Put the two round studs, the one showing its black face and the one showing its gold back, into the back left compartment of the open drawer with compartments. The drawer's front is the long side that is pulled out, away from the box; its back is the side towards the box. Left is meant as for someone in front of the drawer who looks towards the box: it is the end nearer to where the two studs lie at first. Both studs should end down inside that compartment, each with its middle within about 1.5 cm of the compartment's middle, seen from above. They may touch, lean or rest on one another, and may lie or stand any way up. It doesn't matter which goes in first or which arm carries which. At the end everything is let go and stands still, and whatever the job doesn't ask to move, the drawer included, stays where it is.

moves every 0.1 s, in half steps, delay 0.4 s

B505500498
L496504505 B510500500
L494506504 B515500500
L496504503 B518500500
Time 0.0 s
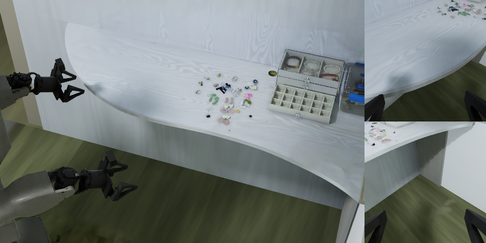C545 R459868555585536538541502409089e312857494 L403868667584536541544501410089e263856592 E500540

L496504503 B520500500
B520500500
B520500500
B520500500
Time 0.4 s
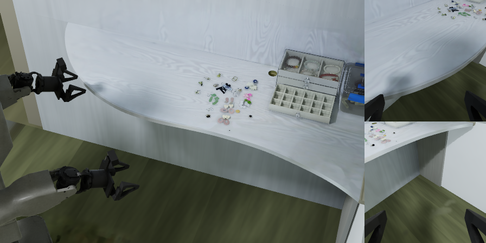C545 R461868556585536538541502409089e314857495 L405868668584536541544501410089e264856593 E500540

B520500500
B520500500
B520500500
B520500500
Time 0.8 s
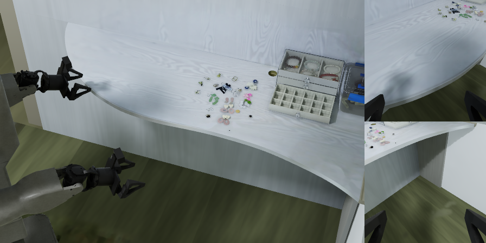C545 R465868558585536538541502409089e318857497 L409868670584536541544501410089e269856595 E500540

B519500500
B519500500
B519500500
B520500500
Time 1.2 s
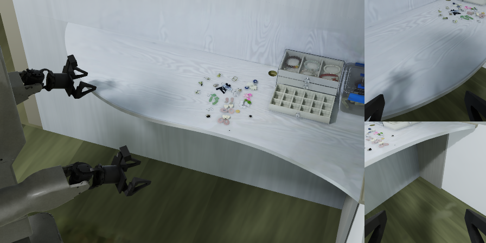C545 R470868560585536538541502409089e323857499 L414868672584536541544501410089e273856597 E500540

B520500500
B520500500
B520500500
B520500500
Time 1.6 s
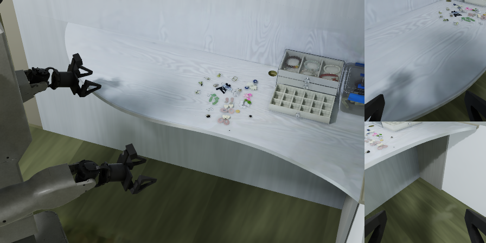C545 R474868562585536538541502409089e327857501 L418868674584536541544501410089e278856599 E500540

B520500500
B520500500
B520500500
B520500500
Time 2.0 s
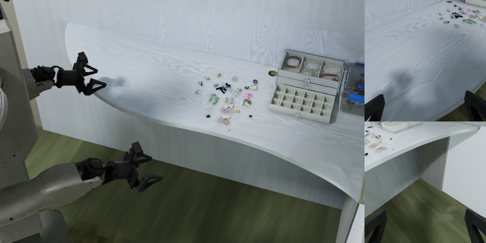C545 R479868564585536538541502409089e332857503 L423868676584536541544501410089e282856601 E500540

B520500500
B520500500
B519500500
B519500500
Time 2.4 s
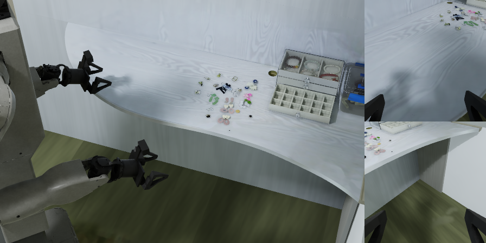C545 R483868566585536538541502409089e336857505 L427868678584536541544501410089e287856603 E500540

B519500500
B520500500
B520500500
B520500500
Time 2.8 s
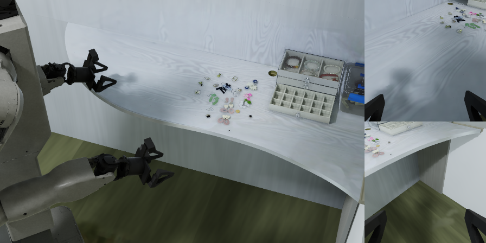C545 R487868568585536538541502409089e340857507 L431868680584536541544501410089e291856605 E500540

B520500500
B520500500
B520500500
B520500500
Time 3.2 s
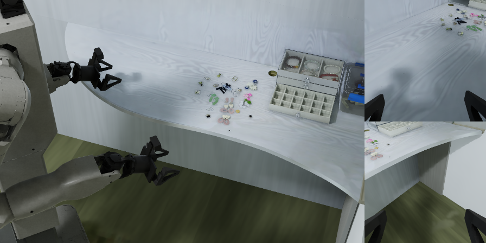C545 R492868571585536538541502409089e345857510 L436868683584536541544501410089e296856608 E500540

B520500500
B519500500
B519500500
B519500500
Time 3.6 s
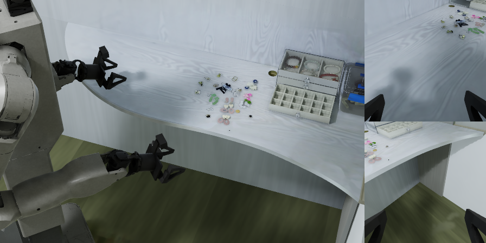C545 R497868573585536538541502409089e350857512 L441868685584536541544501410089e300856610 E500540

B520500500
B520500500
B520500500
B520500500
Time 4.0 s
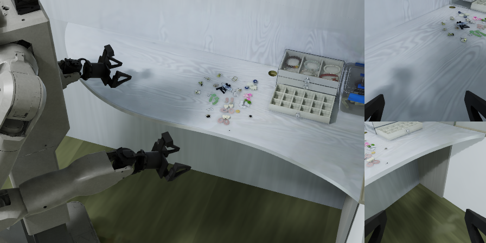C545 R501868575585536538541502409089e354857514 L445868687584536541544501410089e304856612 E500540

B520500500
B520500500
B520500500
B520500500
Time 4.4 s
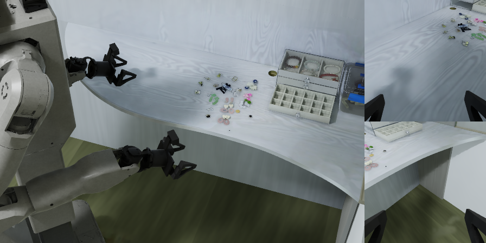C545 R506868577585536538541502409089e359857516 L450868689584536541544501410089e309856614 E500540

B520500500
B520500500
B520500500
B520500500
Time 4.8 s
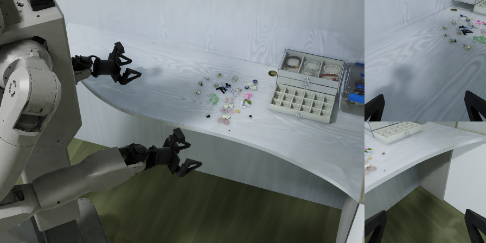C545 R510868579585536538541502409089e363857518 L454868691584536541544501410089e314856616 E500540

B519500500
B519500500
B519500500
B520500500
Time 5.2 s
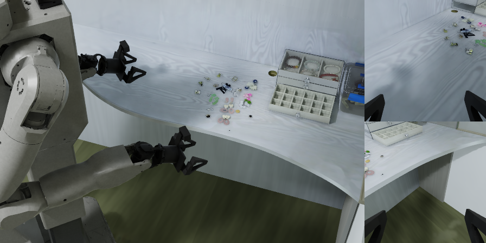C545 R515868581585536538541502409089e368857520 L459868694584536541544501410089e318856618 E500540

B520500500
B520500500
B520500500
B520500500
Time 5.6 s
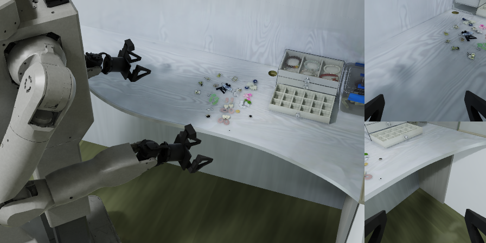C545 R519868583585536538541502409089e372857522 L463868695584536541544501410089e322856620 E500540

B520500500
B520500500
B520500500
B520500500
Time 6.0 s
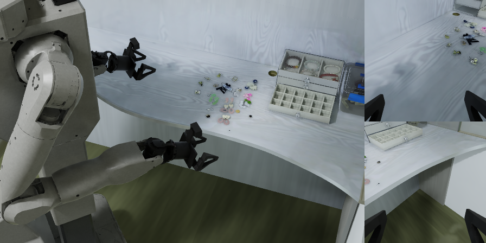C545 R523868585585536538541502409089e376857524 L467868698584536541544501410089e327856622 E500540

B520500500
B520500500
B520500500
B519500500
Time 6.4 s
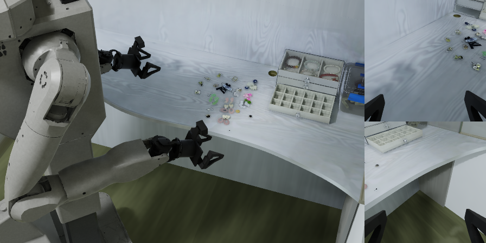C545 R528868588585536538541502409089e381857527 L473868700584536541544501410089e332856625 E500540

B519500500
B519500500
B520500500
B520500500
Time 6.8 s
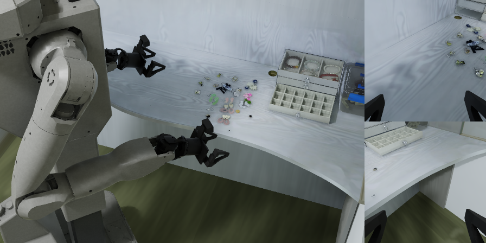C545 R533868590585536538541502409089e386857529 L477868702584536541544501410089e336856627 E500540

B520500500
B520500500
B515500500
B510500500
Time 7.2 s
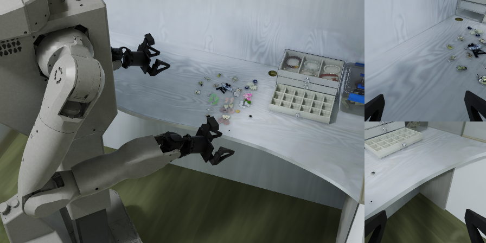C545 R537868592585536538541502409089e390857531 L481868704584536541544501410089e341856629 E500540

B505500500
hold
hold
hold
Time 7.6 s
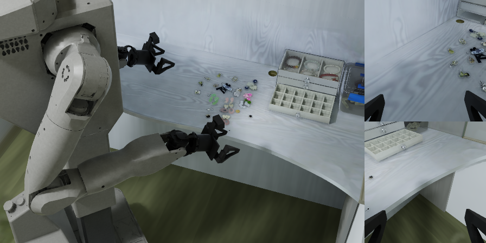C545 R542868594585536538541502409089e394857533 L486868706584536541544501410089e345856631 E500540

R511504528494486504494
R521508554487472509494
R533504571484464510490
R542498566483466507494
R538504565483466507490
R534506567483466507494
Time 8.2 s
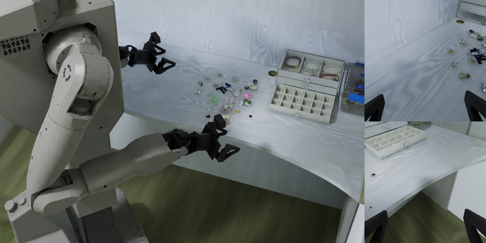C545 R542869598581540543546502411085e398858532 L486868706584536541544501410089e346856631 E500540

R536506564481468507490
R539504563481468507494
R539502563482466509491
R542502560482466509494e649482485
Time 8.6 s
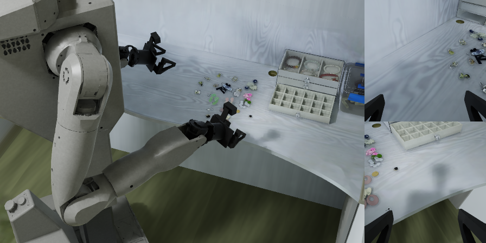C545 R547871612565550556566498425072e420862526 L486868706584536541544501410089e346856631 E500540

R543504563480466508490e653474491
R542506566480464508494e657464500
R543506572480462510491e664456509
R547504573479460512494e668446520
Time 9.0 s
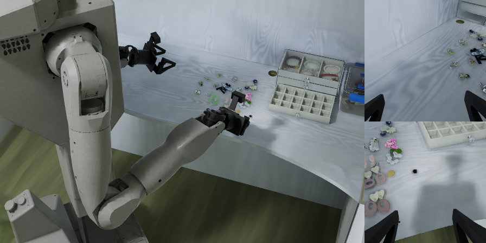C545 R551873624550560563580496441061e441862523 L486868706584536541544501410089e346856632 E500540

R542502551483470507500e629456517
R543506549482468509494e632448521
R542510547482470509494e624444523
R538508536486474507500e604450523
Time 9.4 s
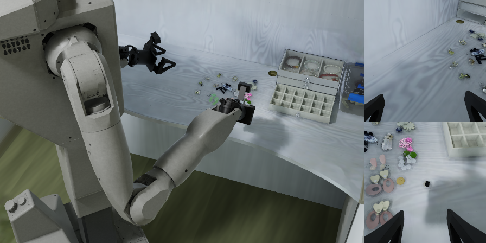C545 R555875637531569565592496461047e466857523 L486868706584536541544501410089e346856632 E500540

R533514524490484502500e568466519
R528518511494494499500e535482515
R520518505
R501528503
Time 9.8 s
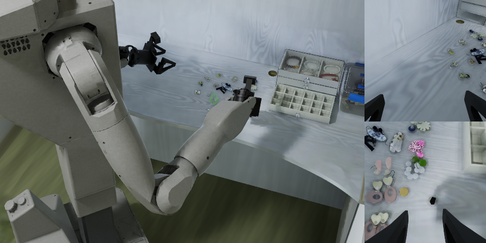C545 R558877645515576563598500478039e483851527 L486868706584536541544501410089e346856632 E500540

R496526503499498502500
R500520504
R502518505
R501518507
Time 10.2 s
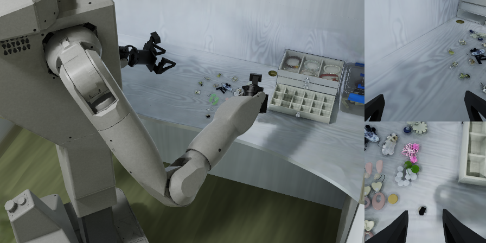C545 R563878648512578561598499483039e491847529 L486868707584536541544501410089e346856631 E500540

R499514506
R498510504
R499504502
hold
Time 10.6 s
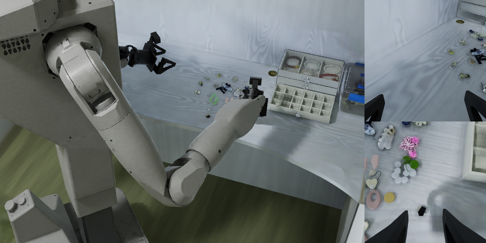C545 R563883648511579561599499483039e491848530 L486868707584536541544501410089e346856631 E500540

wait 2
R495514502
R491524505
R489526504
R488524503
R493520501
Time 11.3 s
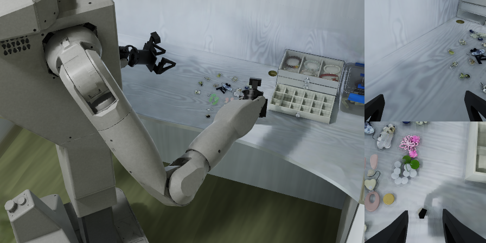C545 R563884649511579561599499483039e491848531 L486868707584536541544501410089e346856631 E500540

R500518500
R501518498
R498518499
R498516499
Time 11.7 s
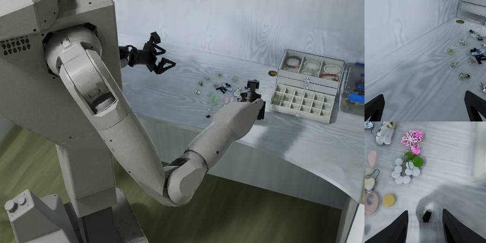C545 R562888650511579561599499484039e489849531 L486868707584536541544501410089e346856631 E500540

R497510501
R498504499
R498504499e506496496
R498504499
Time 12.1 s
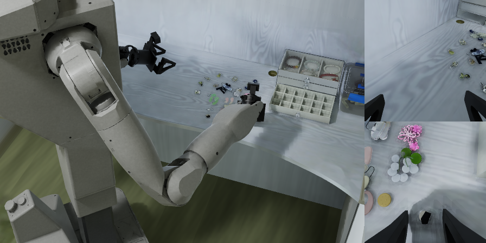C545 R562890650511578561599499483039e489850532 L486868707584536541544501410089e346856631 E500540

R498506499
R500504496
R500504496
R499504497
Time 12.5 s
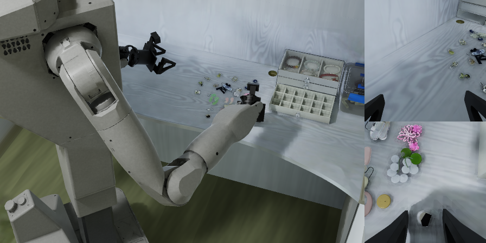C545 R562891651511578561599499483039e489850532 L486868707584536541544501410089e346856631 E500540

R500504496
hold
hold
hold
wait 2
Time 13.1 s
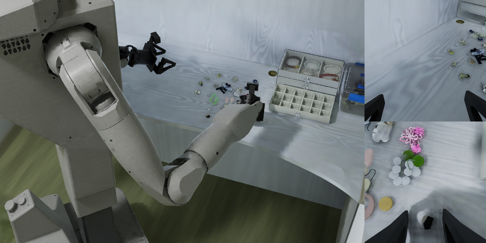C545 R562891651511578562599499484039e489849532 L486868707584536541544501410089e346856631 E500540

R499504497497498501500
R498506495
R500508491
R498510490
R500510491500500500470
R500510491499500502470
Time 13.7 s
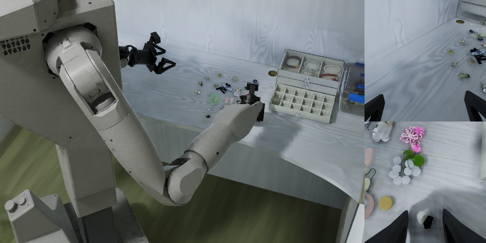C545 R562891651511578562599499484039e489849532 L486868707584536541544501410089e346856631 E500540

R507508490496502498483
R517508488496504494500
R517508488496504494500
R516508490495504496500
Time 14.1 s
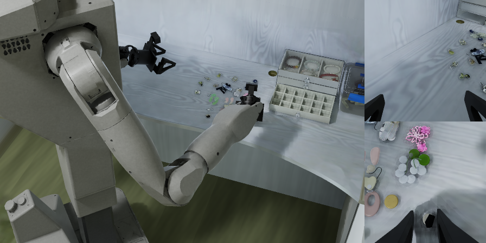C545 R560891651507577563599502487019e489849531 L486868707584536541544501410089e346856631 E500540

R524478500495508496500
R535446510497510496500
R544424528499510497500
R536410550506506501500
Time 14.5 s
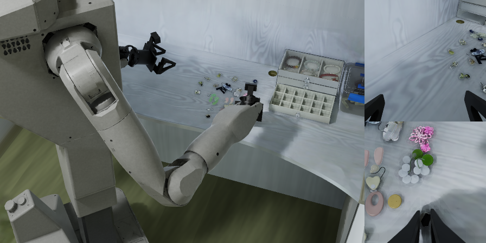C545 R559891651507577563599502487012e489849531 L486868707584536541544501410089e346856631 E500540

R545420568509504500500
R544444579509502500500
R537466571505502503500
R536472573505502503500
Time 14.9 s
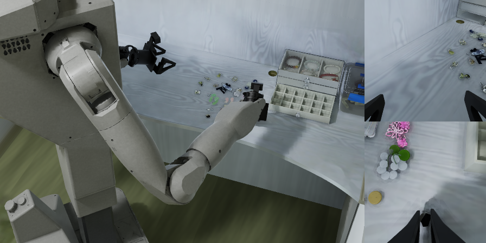C545 R566887649514581556598499478012e492848533 L486868707584536541544501410089e346856632 E500540

R540478574507502503500
R540482574508502502500
R538480578508502502500
R541474577506502501500
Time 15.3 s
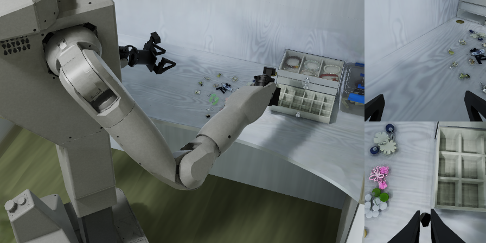C545 R577879658518580557597497474012e498845543 L486868707584536541544501410089e346856632 E500540

R537472575506502501500e530466572
R519472558508498502500
R511486547508498502500
R510498540508498502500
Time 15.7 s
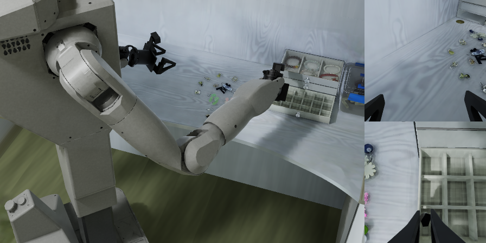C545 R587881668519581556595499469012e503842557 L486868707584536541544501410089e346856632 E500540

R507510537505498503500
R499504539505496503500
R494492537505496503500
R493486532508496502500
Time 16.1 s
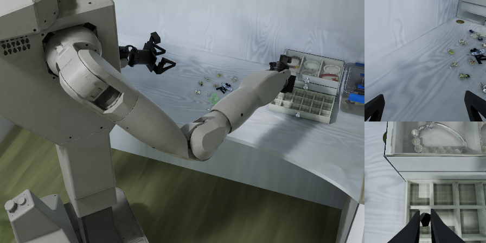C545 R594880675522580556594497466012e507837566 L486868707584536541544501410089e346856632 E500540

R492492525506496501500
R491498523506496501500
R490498522506496501500
R490502522505498503500
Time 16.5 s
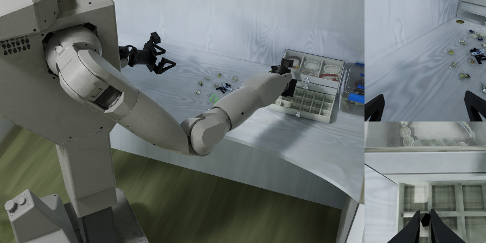C545 R595885677521581555594499466012e506837570 L486868707584536541544501410089e346856632 E500540

R491500520
R490498517
R490498513
R488498512
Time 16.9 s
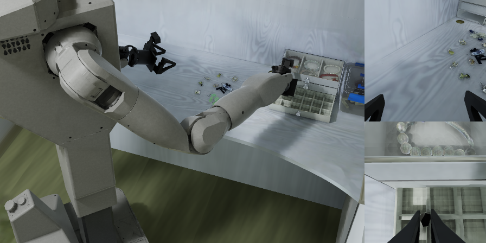C545 R596885678522580557594498466012e507836572 L486868707584536541544501410089e346856632 E500540

R488498512
R490498511
R491498509
R491498509
R492498507
R492498507
R496500503
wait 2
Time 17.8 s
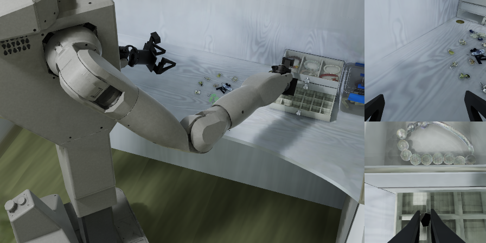C545 R596885680522579557594498466012e506836573 L486868707584536541544501410089e346856632 E500540

R499494502
R498488499
R496488500
R500484500
R506486507
R509488513
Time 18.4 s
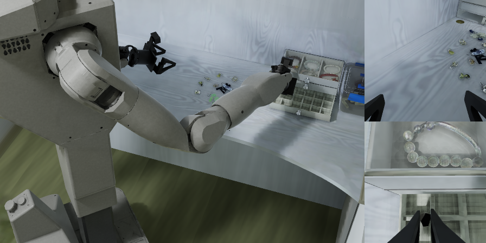C545 R595885680521579558594500467012e506836573 L486868707584536541544501410089e346856632 E500540

R510490511
R508496511
R506502510
R506506507
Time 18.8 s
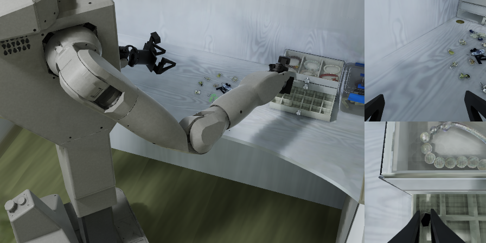C545 R592885681520579558595500467012e506837573 L486868707584536541544501410089e346856632 E500540

R507506503
R505508498
R506506496
R504506495
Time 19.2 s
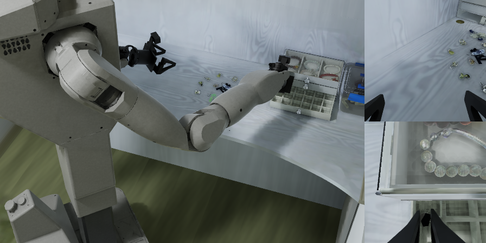C545 R593885683520579558594500467012e505836575 L486868707584536541544501410089e346856632 E500540

R504506495
R505506494
R505506494
R503506495
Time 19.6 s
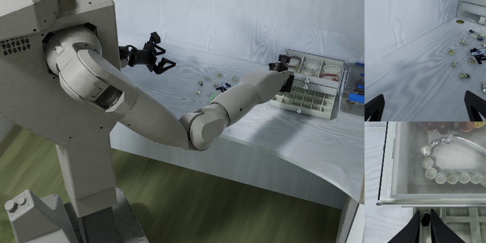C545 R593885684521578559595499467012e505836575 L486868707584536541544501410089e346856632 E500540

R503504495
R503504495
R503504495
R502504496
R502504496
R501504498
hold
R501504498
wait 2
R500504496
R498504495
R494504488
R493504483
R494506484
R494506484
R494504484
R492504479
R494504484
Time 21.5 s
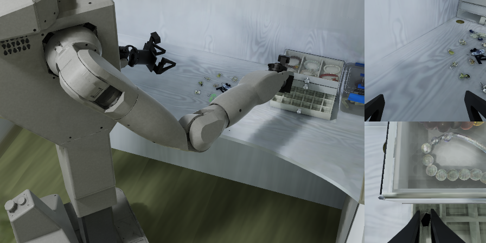C545 R593885684522578559594498467012e505837575 L486868707584536541544501410089e346856632 E500540

R494506484
R495504482
R496504485
R498504490
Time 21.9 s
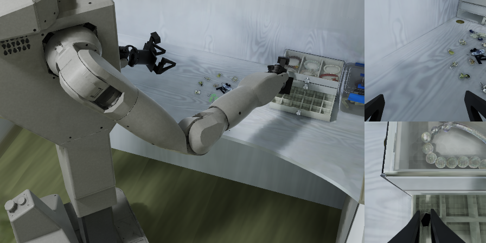C545 R592885681521578559595499467012e505838572 L486868707584536541544501410089e346856632 E500540

R499504493
R498504495
R498504495
R498504495
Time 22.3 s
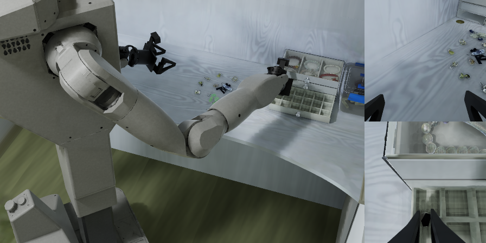C545 R592885680521578559595499468012e504839570 L486868707584536541544501410089e346856632 E500540

R499504497
R499504497
R499504497
R499504497
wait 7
R500488500
R500474500
R502466501
R504460506
R508458515505498494500
R514460522505498494500
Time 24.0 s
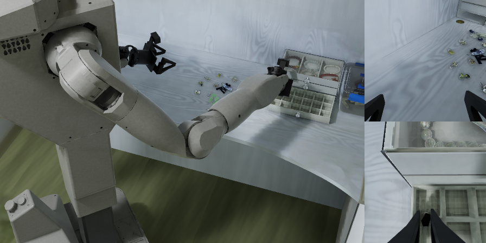C545 R591885678520579558594500467012e504839569 L486868707584536541544501410089e346856632 E500540

R515464529507496494500
R515464534507496494500
R517470530504498495500
R516474532504498495500
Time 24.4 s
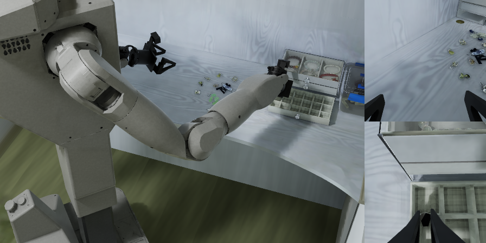C545 R591885676520581556594500466012e505839568 L486868707584536541544501410089e346856632 E500540

R514474536506498496500
R512472530507498494500
R510468525507498494500
R508468521507498494500
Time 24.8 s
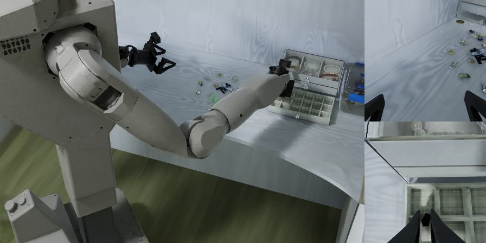C545 R592885677520581556594500466012e505838569 L486868707584536541544501410089e346856632 E500540

R506468520506498496500
R508468521506498496500
R507468523506498496500
R504474520506498496500
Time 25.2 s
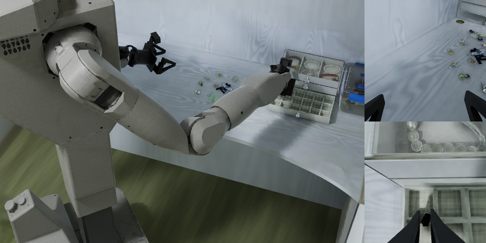C545 R594885678520581556594500466012e506837571 L486868707584536541544501410089e346856632 E500540

R501484512
R505488504
R504494502
R502496501
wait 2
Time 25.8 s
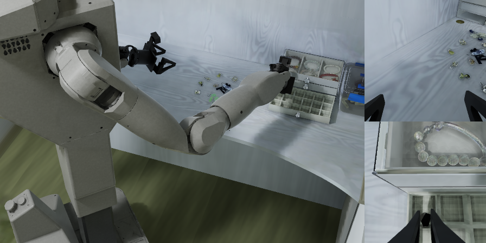C545 R593884680520579557594500467012e506837572 L486868707584536541544501410089e346856632 E500540

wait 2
R499506502
R496512505
R495512506
R494516504
R496518503
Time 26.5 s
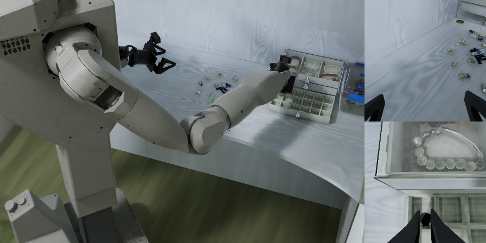C545 R594883680521579558594499467012e506837572 L486868707584536541544501410089e346856632 E500540

R497516501
R497512501
R497506501
R497504501
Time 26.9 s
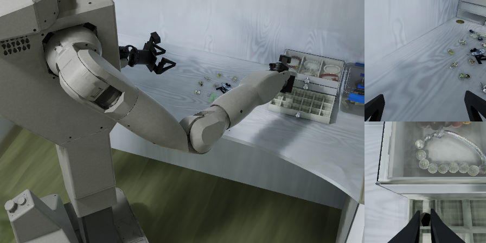C545 R594884681521578558594499467012e506837573 L486868707584536541544501410089e346856632 E500540

R497504501
R497504501
R497504501
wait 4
R498502499499500502506
R500500500499500502506
R498468495500500500505
R494434493
R477432483501512498500
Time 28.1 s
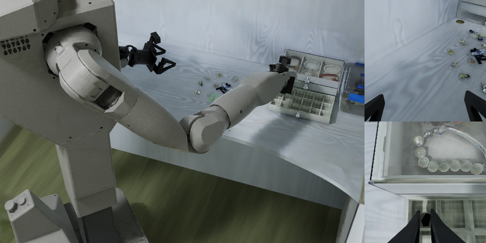C545 R594885682521578558594499467012e506837573 L486868707584536541544501410089e346856632 E500540

R466452468501524498500
R444486460502532501506
R418528454497532505506e527490373
R448522451496528505500e540476388
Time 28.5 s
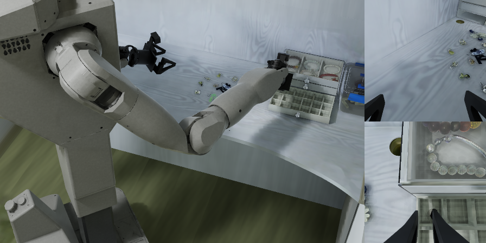C545 R591879682522579557594499466016e505838571 L486868707584536541544501410089e346856632 E500540

R452502433496540500500e519490396
R439494429496546500500e485514415
R440502445496536503500e482516436
R421510447498538504506e452540453
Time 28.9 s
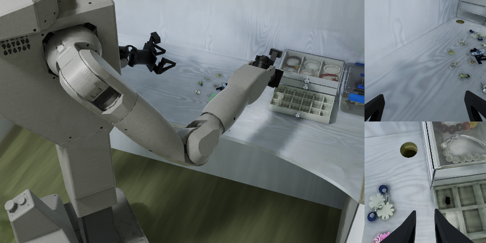C545 R582876680529578556588500453021e503841562 L486868707584536541544501410089e346856632 E500540

R406524446497538505506e425558467
R429518464498526504500e445540476
R431512472500526504500e444540487
R437504470501530503500
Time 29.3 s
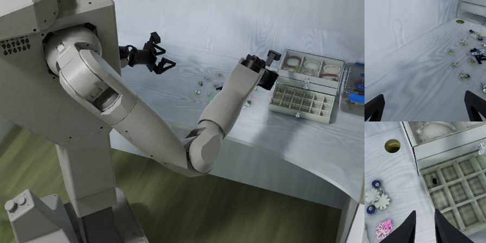C545 R581871672542577549577498436021e505840552 L486868707584536541544501410089e346856632 E500540

R460492481504522500500
R445504485504520502507
R440510473501528503507e303582592
R442510473501528503500e309558591
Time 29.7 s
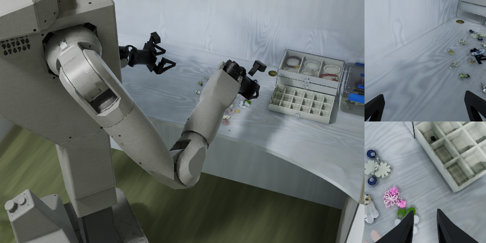C545 R566876662550579534559497419026e492849547 L486868707584536541544501410089e346856632 E500540

R425530480502526505500e314546584 Le500488500
R431542478502526505500e336536570
R445544476502524505500e366524554
R459540487502514505500e417510529
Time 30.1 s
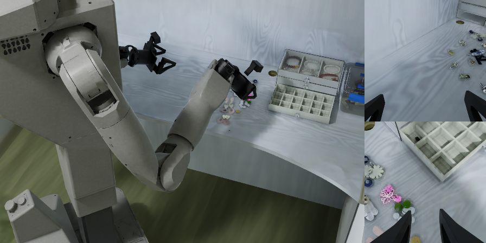C545 R562873658557577529548498412032e477857552 L486868707584535541544501410089e346855632 E500540

R477528502
R496516503
R513506491
R509510491e494498504
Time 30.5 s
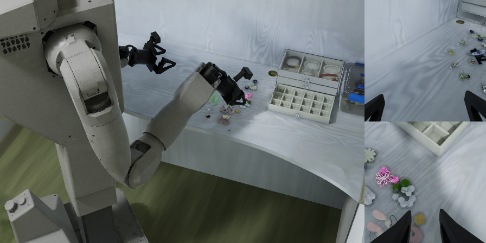C545 R552880655559578521535499407032e455863562 L486868707584536541544501410089e346854632 E500540

R505514494e488498506
R502516496
R495512502
R496506500
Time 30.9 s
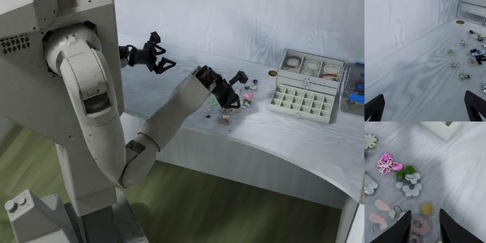C545 R550883656558579522535500406032e450863563 L486868707584535541544501410089e346854632 E500540

hold
hold
hold
R500506504
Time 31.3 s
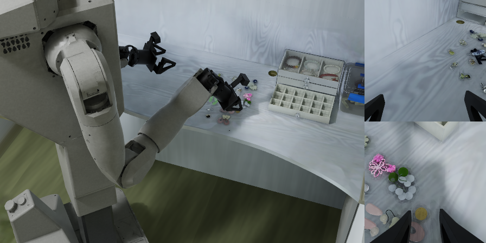C545 R551885654559578521535499406032e450863563 L486868707584535541544501410089e346854632 E500540

R501512507
R500514509
R500512504
R502512501
R500514500e493498506
R501512498e490498506
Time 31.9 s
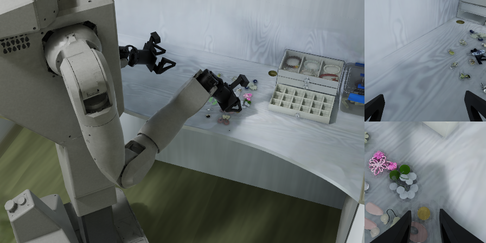C545 R551887655558579521535500406032e449863563 L486868707584535541544501410089e346854632 E500540

R502506496
hold
hold
hold
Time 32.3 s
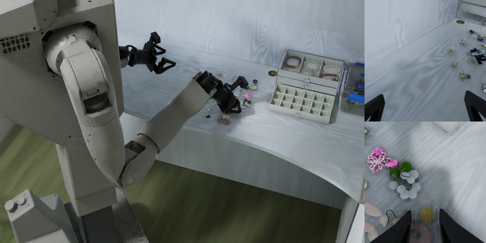C545 R551890656558578522535500406032e449863564 L486868707584535541544501410089e346854632 E500540

hold
R500506500
R500510500
R501512498
R501512498
R499510497497498501477
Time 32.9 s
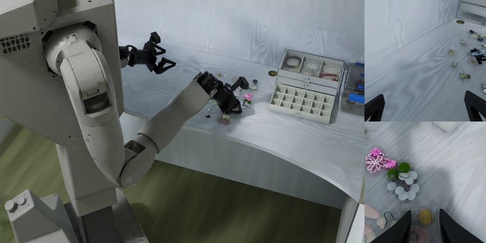C545 R551890656558578522535500406032e449863564 L486868707584535541544501410089e346854632 E500540

R498510499497498501477
R501508494496500500488
R501508489
R501508489
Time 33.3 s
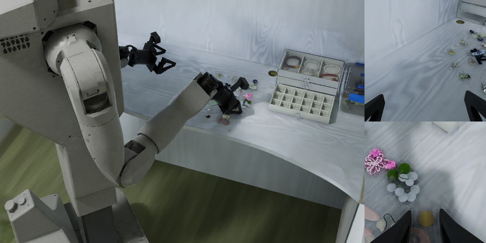C545 R552891656559578522535500406032e449863564 L486868707584535541544501410089e346854632 E500540

R500508491
R505470494497502501505
R508428497
R523404511500496500500
R530394539507490499500
R549416550508474497500
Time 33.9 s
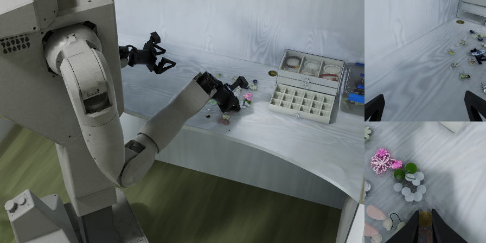C545 R551891658558578523536500407014e450863564 L486868707584535541544501410089e346854632 E500540

R576440531503466493500
R588468529500460496500e684436421
R592478535500456496500e686418431
R574476531502466496500e651424448
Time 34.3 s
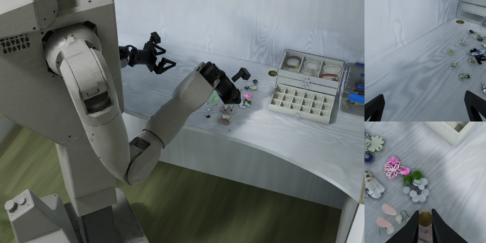C545 R552880660554581524540501408014e457862565 L487868707584535541544501410089e346854632 E500540

R582472532502462496500e654410456
R592470535502460496500e654394465
R578474526502468496500e626406473
R581472534502464496500e627392485
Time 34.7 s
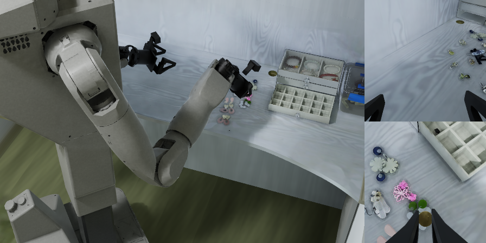C545 R561878665550580533556500417014e478856556 L487868707584535541544501410089e346854632 E500540

R588472539502460496500e627380498
R575472533502468496500e604394501
R584468538502462496500e603384516
R591468545502456496500e599376534
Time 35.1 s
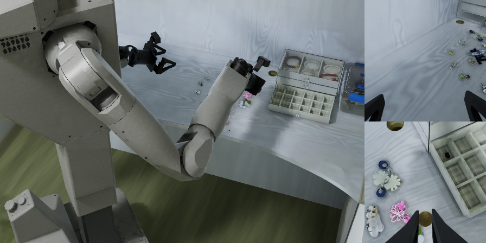C545 R571878671541580544573500431014e501842550 L487868707584535541544501410089e346854632 E500540

R580468536502464496500e580396531
R581474539503462495500e571400547
R576480540504464495500e557410558
R562482534502474496500e540432552
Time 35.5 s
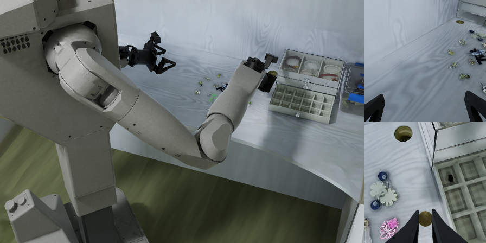C545 R579878676532580550584501445014e515829551 L487868707584535541544501410089e346854632 E500540

R534490531502486496500e517464543
R502498534505492498500
R484512528504494500500
R479528517
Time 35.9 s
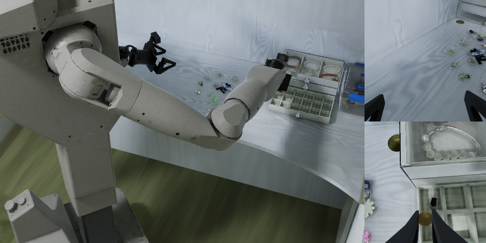C545 R590879678523580555592501460014e524817555 L487868707584535541544501410089e346854632 E500540

R485518513
R488504516
R487504518
R487504518
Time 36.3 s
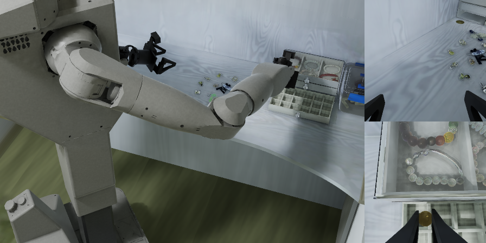C545 R596880681522579557594499465014e526812561 L487868707584535541544501410089e346854632 E500540

R485506517
R485504517
R485498517
R485492517
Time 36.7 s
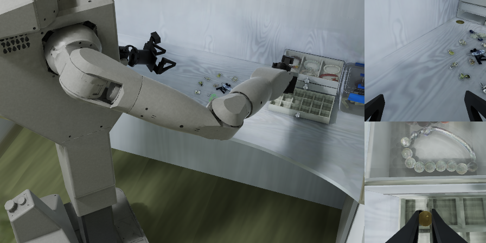C545 R596884681522580556594499465014e525814562 L487868707584535541544501410089e346854632 E500540

R485492517
R485492517
R485492517
R490494513
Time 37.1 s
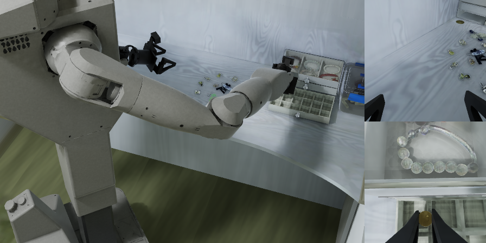C545 R596885681522579556594499465014e525814563 L487868707584535541544501410089e346854632 E500540

R494494508
R497494505
R498496504
hold
hold
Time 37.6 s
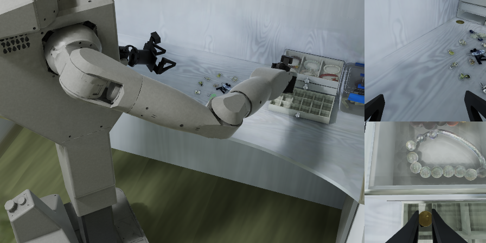C545 R595885682521579557594499466014e525814564 L487868707584535541544501410089e346854632 E500540

hold
R496498503
R494500508
R494500508502500501514
R498498504500500500508
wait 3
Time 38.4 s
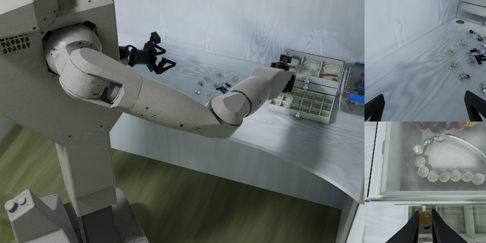C545 R594885684521579558594500467016e525814564 L487868707584535541544501410089e346854632 E500540

hold
R498470495
R497442492
R485426480503500504506
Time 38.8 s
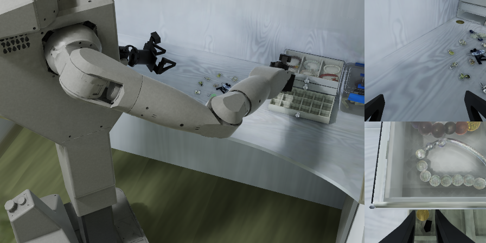C545 R594885684522579558594498467022e525814564 L487868707584535541544501410089e346854632 E500540

R488424461504500502506
R499448446501502498515
R506476445499502497512
R504488458499502497507
R496490471
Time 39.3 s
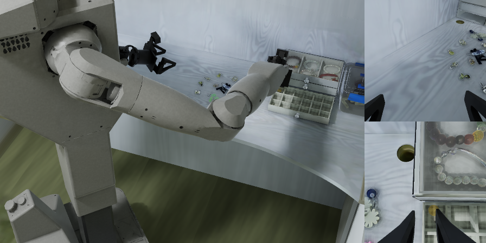C545 R589876683518579559595501468025e526813559 L487868707584535541544501410089e346854632 E500540

R496492476e508480473
R498490481e510476478
R500490482
R516478481
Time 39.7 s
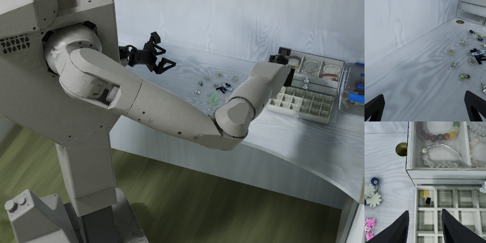C545 R590870675521578559595500468037e528811549 L487868707584535541544501410089e346854632 E500540

R511480481
R505488485
R504492491e509482491
R507494494e508482497
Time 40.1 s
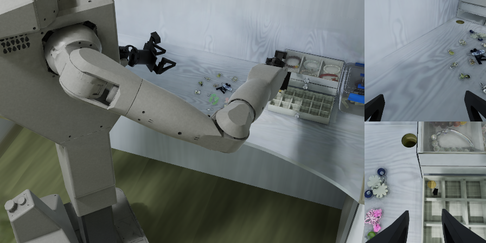C545 R586871673518579558595501468037e528809545 L487868707584535541544501410089e346854632 E500540

R509492495
R512486497
R511490496
R506496496
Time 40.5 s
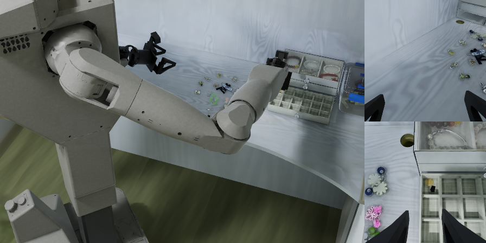C545 R587870671519579559595501468037e529808543 L487868707584535541544501410089e346854632 E500540

hold
hold
hold
hold
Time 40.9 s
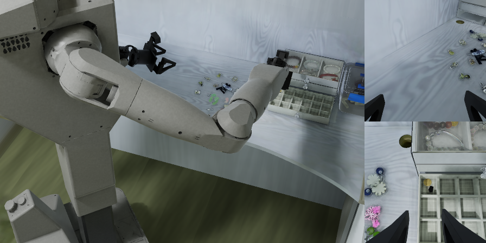C545 R588869670520579558595501467037e529807543 L487868707584535541544501410089e346854632 E500540

hold
hold
hold
hold
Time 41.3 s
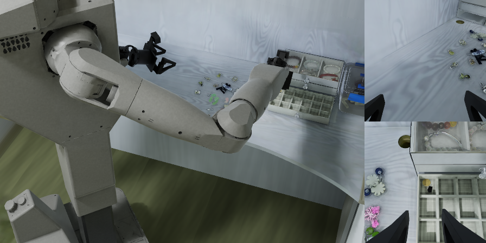C545 R588869670520579559595500467037e529807543 L487868707584535541544501410089e346854632 E500540

hold
hold
hold
hold
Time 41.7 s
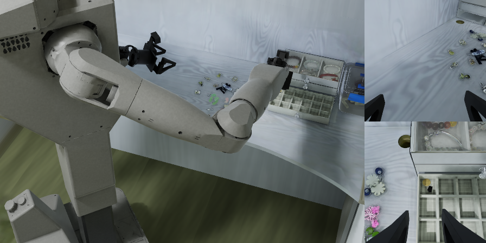C545 R588869670520579558595500467037e529807543 L487868707584535541544501410089e346854632 E500540

hold
hold
hold
hold
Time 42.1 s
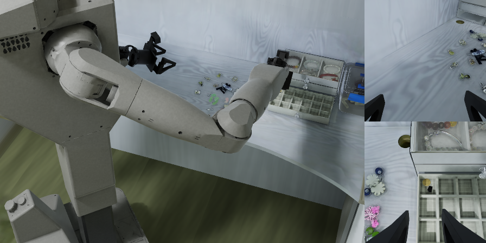C545 R588869670520579558595500467037e529807543 L487868707584535541544501410089e346854632 E500540

done
